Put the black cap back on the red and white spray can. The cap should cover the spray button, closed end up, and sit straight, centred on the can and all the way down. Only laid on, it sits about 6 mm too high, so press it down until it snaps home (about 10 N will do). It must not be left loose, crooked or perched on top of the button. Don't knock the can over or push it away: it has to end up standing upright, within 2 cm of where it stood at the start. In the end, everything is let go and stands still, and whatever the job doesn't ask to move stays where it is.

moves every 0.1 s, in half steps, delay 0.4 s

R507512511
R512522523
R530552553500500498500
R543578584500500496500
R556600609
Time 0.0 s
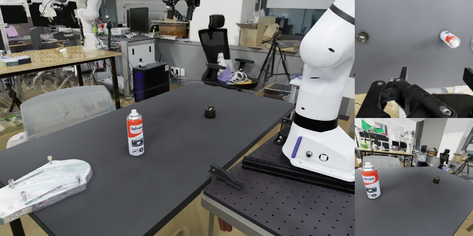C523 R504513484487599504433494426088e616442418

R561612620501498494500
R561618620501496494500
R559618616501496494500
R558618614501496494500
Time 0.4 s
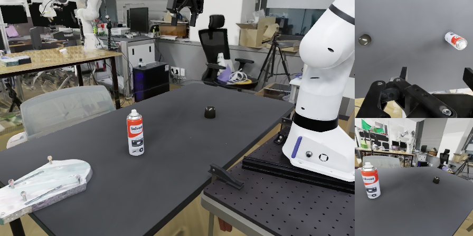C523 R508520490488599502432494427088e615442420

R556618615501496494500
R556620613501496494500
R556624613501496494500
R554628609501496492500
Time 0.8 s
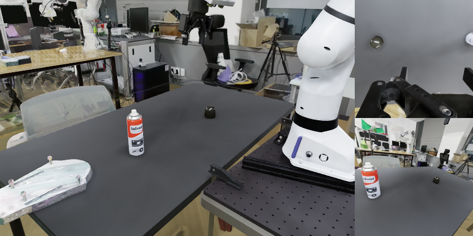C523 R518538507491600501431494427088e609440427

R552632607501496492500
R547636604501496492500
R543638604501494492500
R536642597501496494500
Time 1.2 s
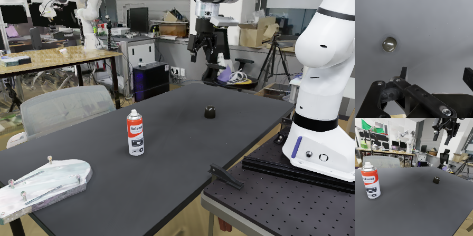C523 R527556522493600500431495428088e600440438

R530646589499496494500
R518634573
R508620557500498498500
R498588542
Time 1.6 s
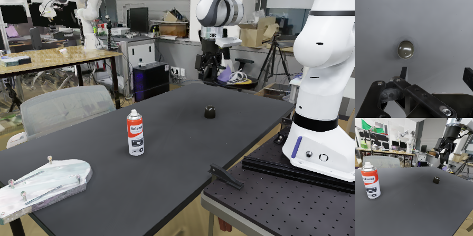C523 R535577535497600500431498427088e590444453

R493562529
R490530521
R488510517
R490498515
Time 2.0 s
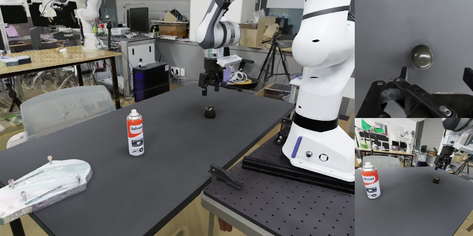C523 R540597543501600499432500427088e580451467

R489494513
R491494511
R491496511
R495496509
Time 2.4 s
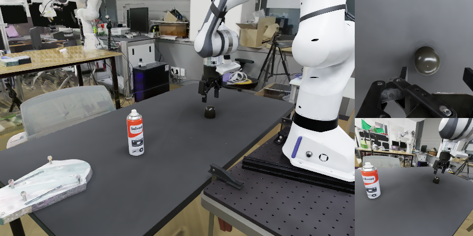C523 R540603544502600499432501427088e577455472

R497498506
hold
hold
hold
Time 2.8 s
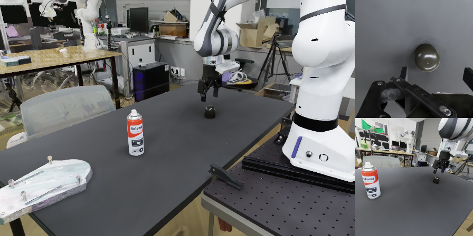C523 R539602545501600500432500427088e577455472

hold
hold
hold
R501520508
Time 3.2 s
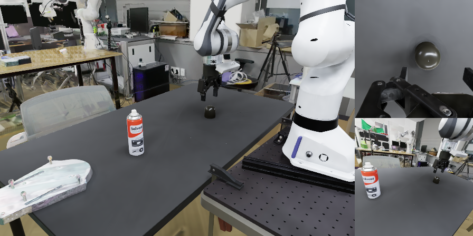C523 R539602546500600500432500426088e577455472

R500540516
R502564516
R501582514
R503582506
R502574502
R504552496
R503534492
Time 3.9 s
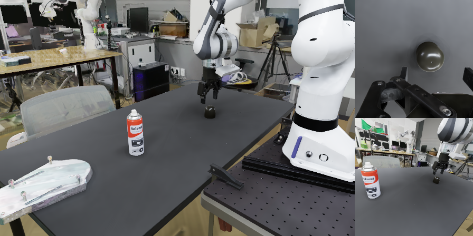C523 R539607547499600500432500427088e575458475

R501514494
hold
hold
R500494500
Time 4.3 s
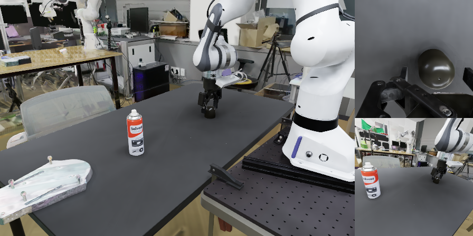C523 R540618547500600500432500427088e572464481

R502496500
R502496498
R502496498500500498460
R500496498500500498460
R500496498500500498460
R500496498500500498460
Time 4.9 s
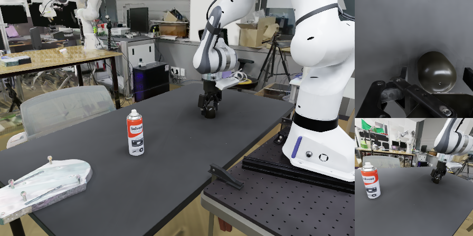C523 R540620546500600500432500427088e571465482

R500496498500500498460
R500496498500500498460
R502496498500500498460
R504496498498500498460
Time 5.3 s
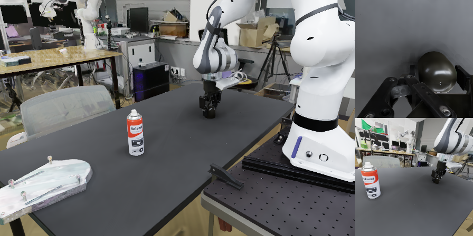C523 R540620546500600500432500427060e571465482

R504498498498500498460
R506498497
R504498498
hold
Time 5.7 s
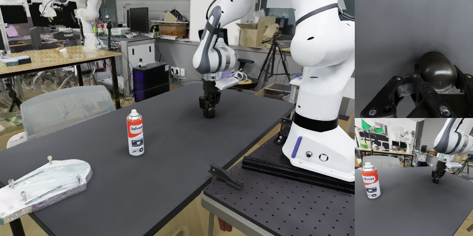C523 R540620546500600500433500426052e571465482

hold
R498482498
R496466496
R480428478
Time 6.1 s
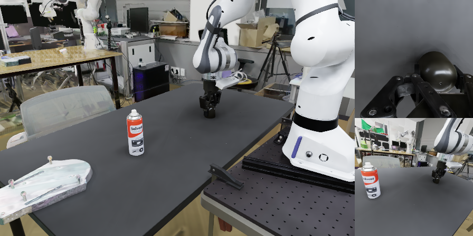C523 R540619546500600499432500426052e571464481

R463396458
R444378427
R431372403
R424382385
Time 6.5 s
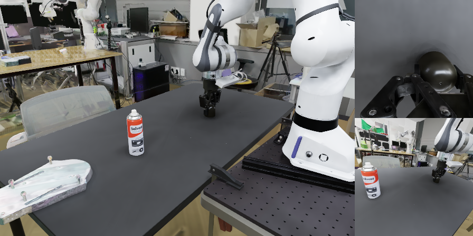C523 R540617546501600499433499426052e572463479

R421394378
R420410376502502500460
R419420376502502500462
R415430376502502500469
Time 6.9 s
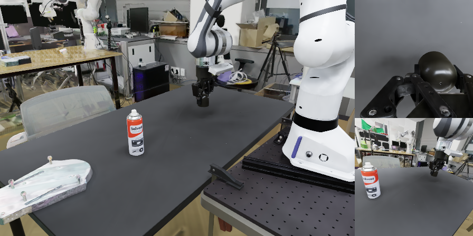C523 R529601538501600499433499426050e575454468

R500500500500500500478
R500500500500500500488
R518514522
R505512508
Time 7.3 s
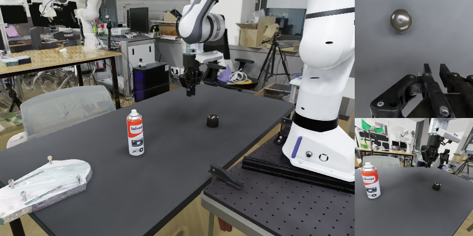C523 R515586519501600499433499425017e579447456

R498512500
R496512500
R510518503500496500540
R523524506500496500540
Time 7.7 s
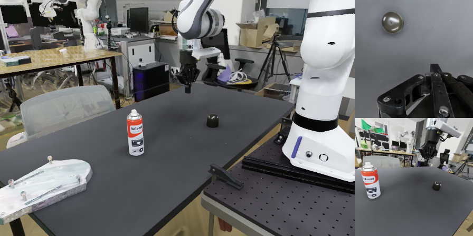C523 R513583517501600499432499427000e581446453

R560540512500496500540
R589554521502498502540
R610568529504498504540
R620576530504498504540
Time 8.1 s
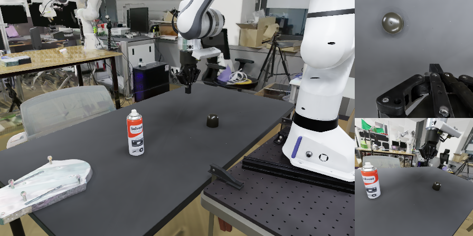C523 R514584517501600498432499426008e581446453

R603574525504498504540
R581572522505498506540
R548560515505498506530
R523550512503498506521
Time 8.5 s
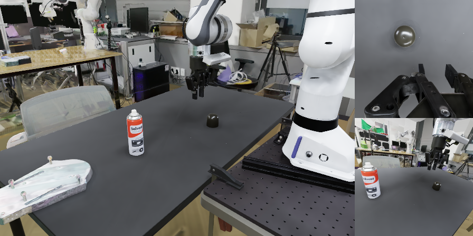C523 R527590518502600498433500426044e582446454

R505534510503498506512
R497522510503500506500
R495514511505500506500
R493510511505500506500
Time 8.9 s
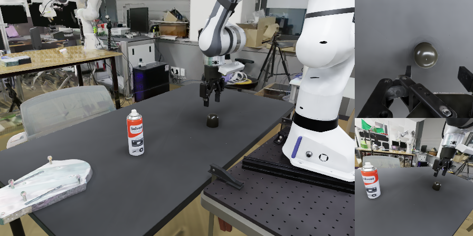C523 R540599520503600498433500426080e582447458

R495510511
R495510511
R497510506
R498508504
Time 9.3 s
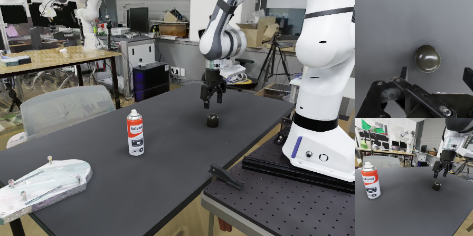C523 R541601520502600498433500426088e581448460

R500504502
hold
hold
hold
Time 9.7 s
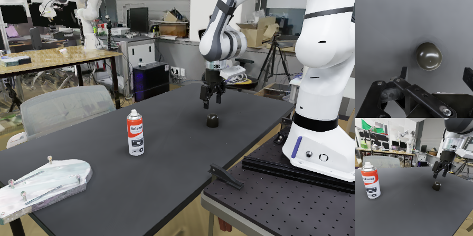C523 R540602521501600500433500426088e580448460

hold
R495518507
R491538513
R491566513
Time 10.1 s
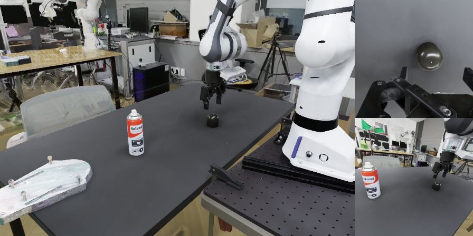C523 R540603522500600500433500425088e580449461

R493588513
R495592511
R497586508
R500566504
R502546500
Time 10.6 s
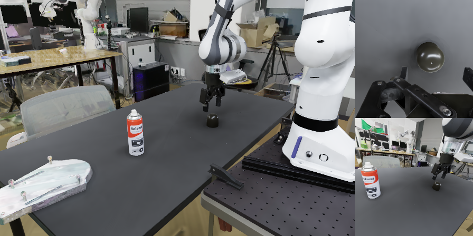C523 R540607522499600500433500426088e578451464

R498526502
R496510504
R493504507
R493500509
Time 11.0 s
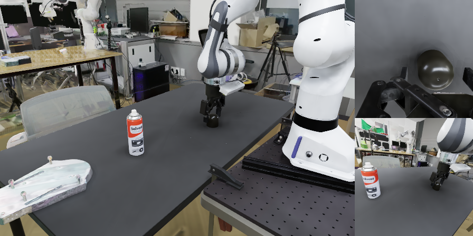C523 R541619521500600500433500426088e572457471

R493500507
R495502507
R496502504
R498502502
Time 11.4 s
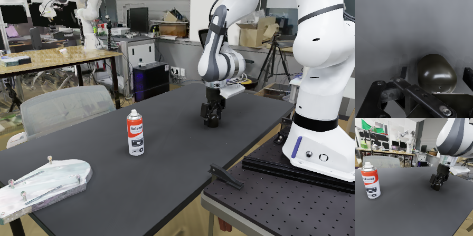C523 R541621521500600500433500426088e571458473

hold
hold
hold
hold
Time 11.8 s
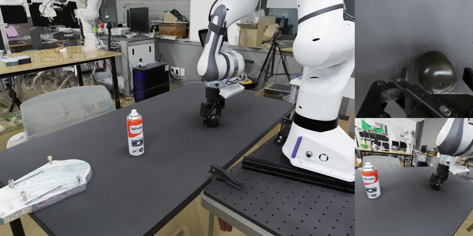C523 R540620522500600500433500426088e571458473

hold
hold
R502494498498500498487
R506488495498500498487
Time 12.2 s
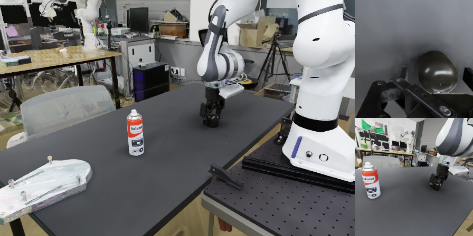C523 R540621522500600500433500425088e571459474

R506488495498500500479
R506488495500500500488
R504488496500500500489
R504488496
R504488496
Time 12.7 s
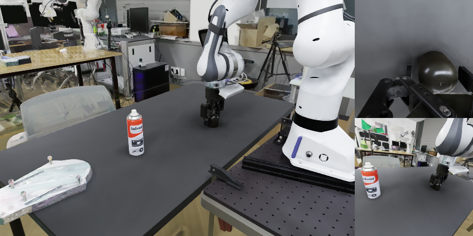C523 R540621522500600500433500425074e571459474

R504488496
R504488496
R503490494
R505492493
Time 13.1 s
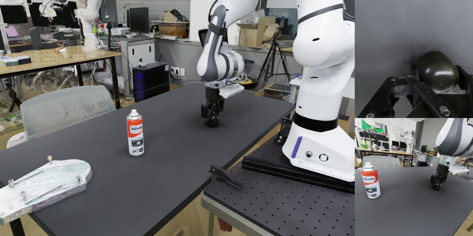C523 R540621522500600500433500425063e571459474

R505494493
R504496496
R502498498500500498460
R500500500500500498460
R500502502500500500460
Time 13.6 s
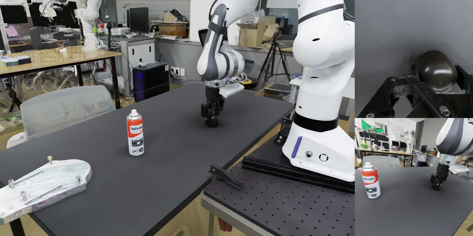C523 R540620522500600500433500425063e571458473

R498502502500500500460
R498502502500500500460
R498502502500500500460
hold
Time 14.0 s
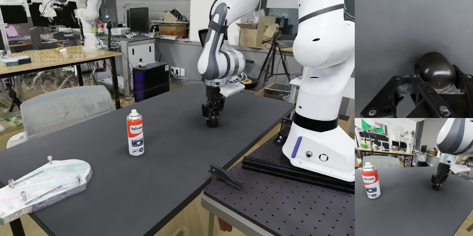C523 R541619521500600499433500426052e572457472

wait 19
R500486498
R498468496
R480426482
R462386468
R438358446
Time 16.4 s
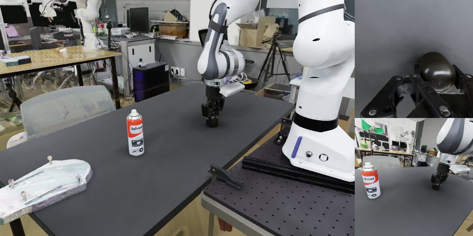C523 R541619521500600499433500426052e572457472

R422344426
R414352407
R413366399
R412384395
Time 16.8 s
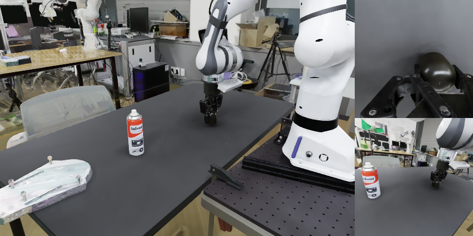C523 R537613520501600498434499425052e573454467

R408396393
R402410396
R395416399
R389426399
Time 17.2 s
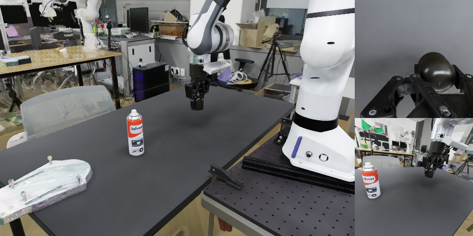C523 R521593509500600499435499424052e580446453

R385434402
R383446402
R379456402
R377472404
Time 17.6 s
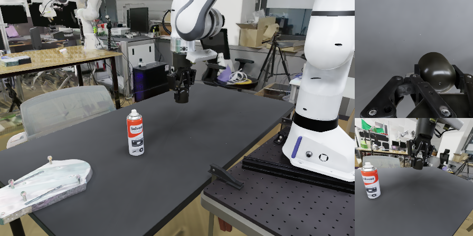C523 R504580493500600498435499424052e584443444

R373488405
R385502418
R396512431
R423514454
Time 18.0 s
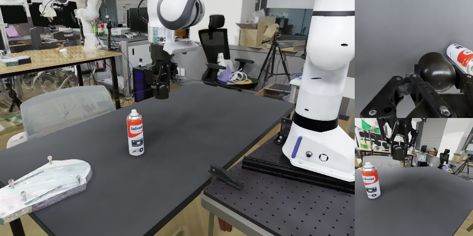C523 R486571477499600499435498424052e582443441

R445514472
R466508487
R481502496
R492498497
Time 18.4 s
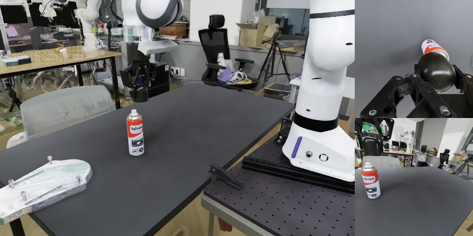C523 R470570463499600499435498424052e573446441

R496496496
R498496496
R498498496
hold
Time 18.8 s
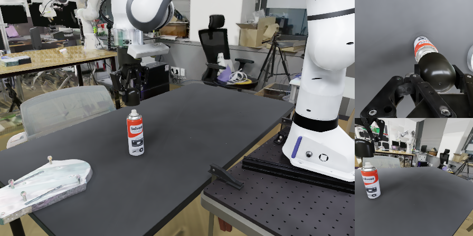C523 R465572461500600498434498425052e568448442

hold
hold
hold
hold
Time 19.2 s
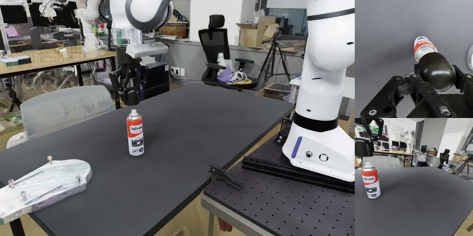C523 R465571460500600499433500425052e568448442

R502508502
R504514502
R506518503
R509522505
R507522505
R505524506
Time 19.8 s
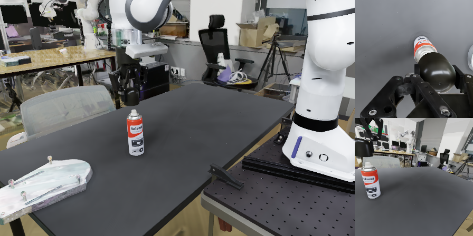C523 R465572460500600499433500426052e568449442

R503518506
R503512506
R501508506
R501504508
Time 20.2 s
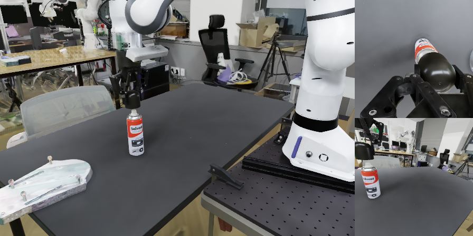C523 R466574460502600499433501425052e567449443

R501504508
R501504508
R503510506
R504516504
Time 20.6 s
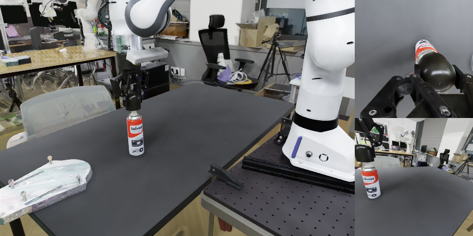C523 R466576460503600499433501425052e566450443

R504518502
R502522502
R500524502
R500524502
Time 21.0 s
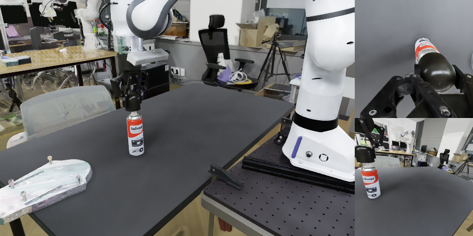C523 R465577461501600499433500426052e566450443

R498524502
R498524502
R502524502
R508524501
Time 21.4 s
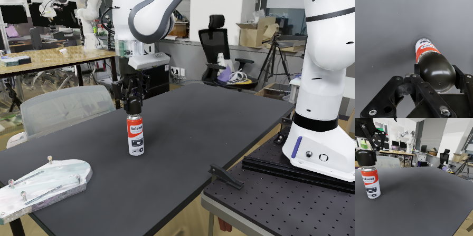C523 R466580461500600499433500425052e565450444

R512522499
R516524498
R516524496
R518526496
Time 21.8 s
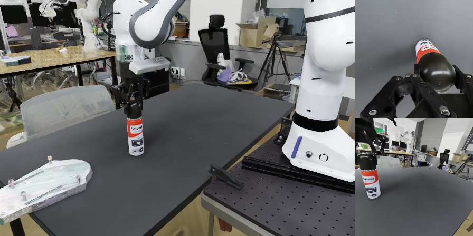C523 R466583461500600499433500425052e564451444

R518526496
R520528496
R524534495
R528538495
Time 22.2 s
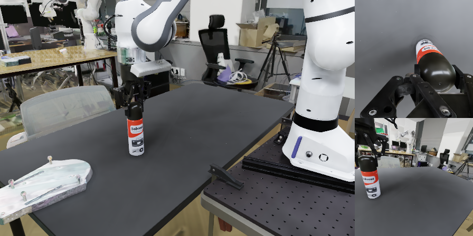C523 R466584461499600500433499425052e563451444

R530542495
R530542495
R529542493499500494490
R529542493499500494490
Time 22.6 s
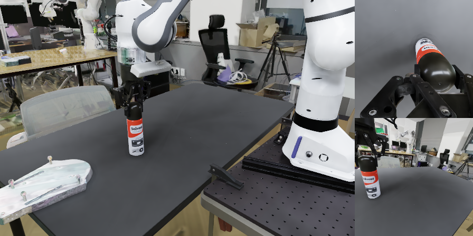C523 R466585461498600500433499425052e563451444

R529542493497500492490
R531542493497500492490
R531542493497500492490
R531542493497500492490
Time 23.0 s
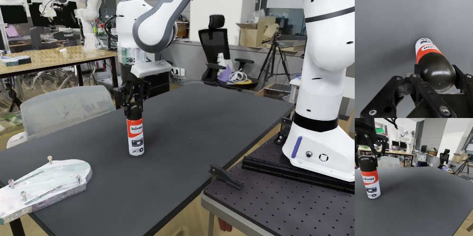C523 R466585461497600500433498425052e564451444

R531542493497500492490
R518522496497500492490
R506504499497500492490
R506498499497500492536
R504492500497500492536
R508482497497500494536
R510472497497500494528
R514444497497500494519
R520416496498500496510
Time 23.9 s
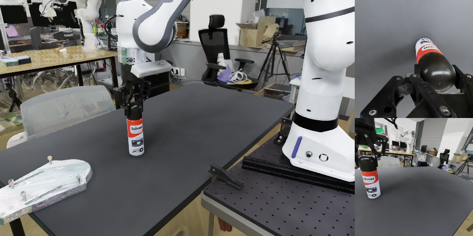C523 R466585461498600500433499425056e564451444

R517392494
R517382492
R513396491
R507416487494500497500
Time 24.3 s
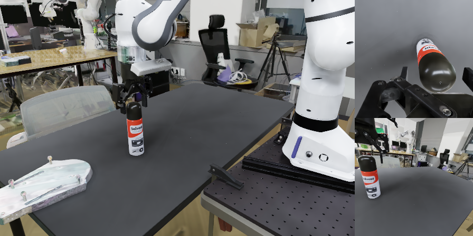C523 R467582461499600501433500425087e565450444

R506448485494498497500
R504472485491498495500
R506486485491498495500
R506490485491498495500
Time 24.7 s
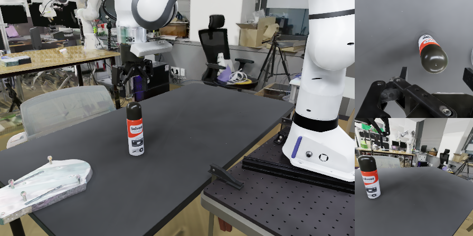C523 R467568462499600503433501426088e572447441

R504490485492498497500
R503490486492498497500
R501490490494498499500
R501492494
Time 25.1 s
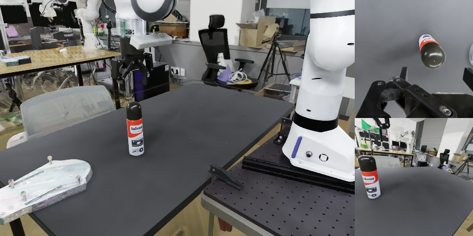C523 R468564462499600503433502426088e574446440

R502494498
hold
hold
hold
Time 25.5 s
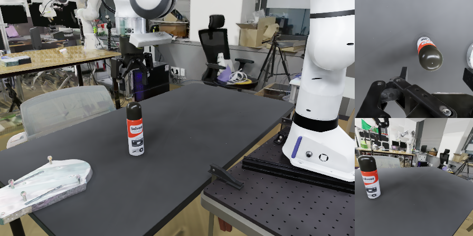C523 R468564461500600500433500426088e574446440

hold
hold
hold
hold
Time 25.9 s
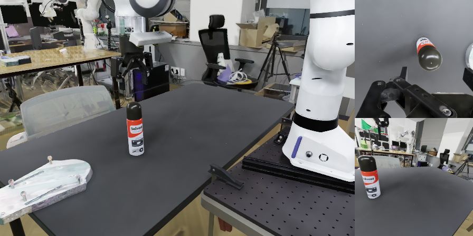C523 R468563461500600500433500425088e574446440

hold
hold
hold
hold
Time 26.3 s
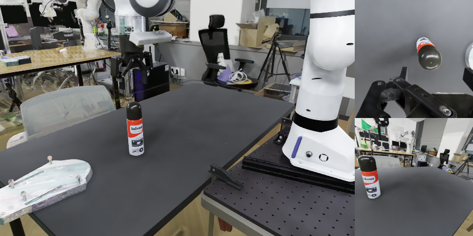C523 R468563461500600500433500425088e574446440

hold
hold
hold
hold
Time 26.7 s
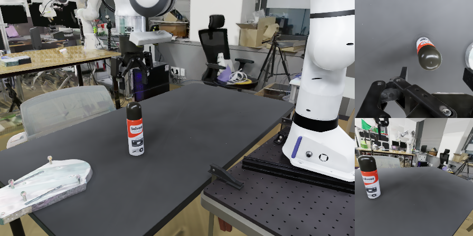C523 R468563461500600500433500425088e574446440

hold
hold
hold
hold
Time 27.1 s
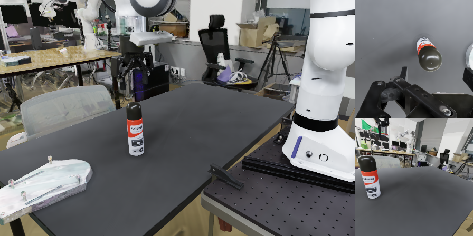C523 R468563461500600500433500425088e574446440

done
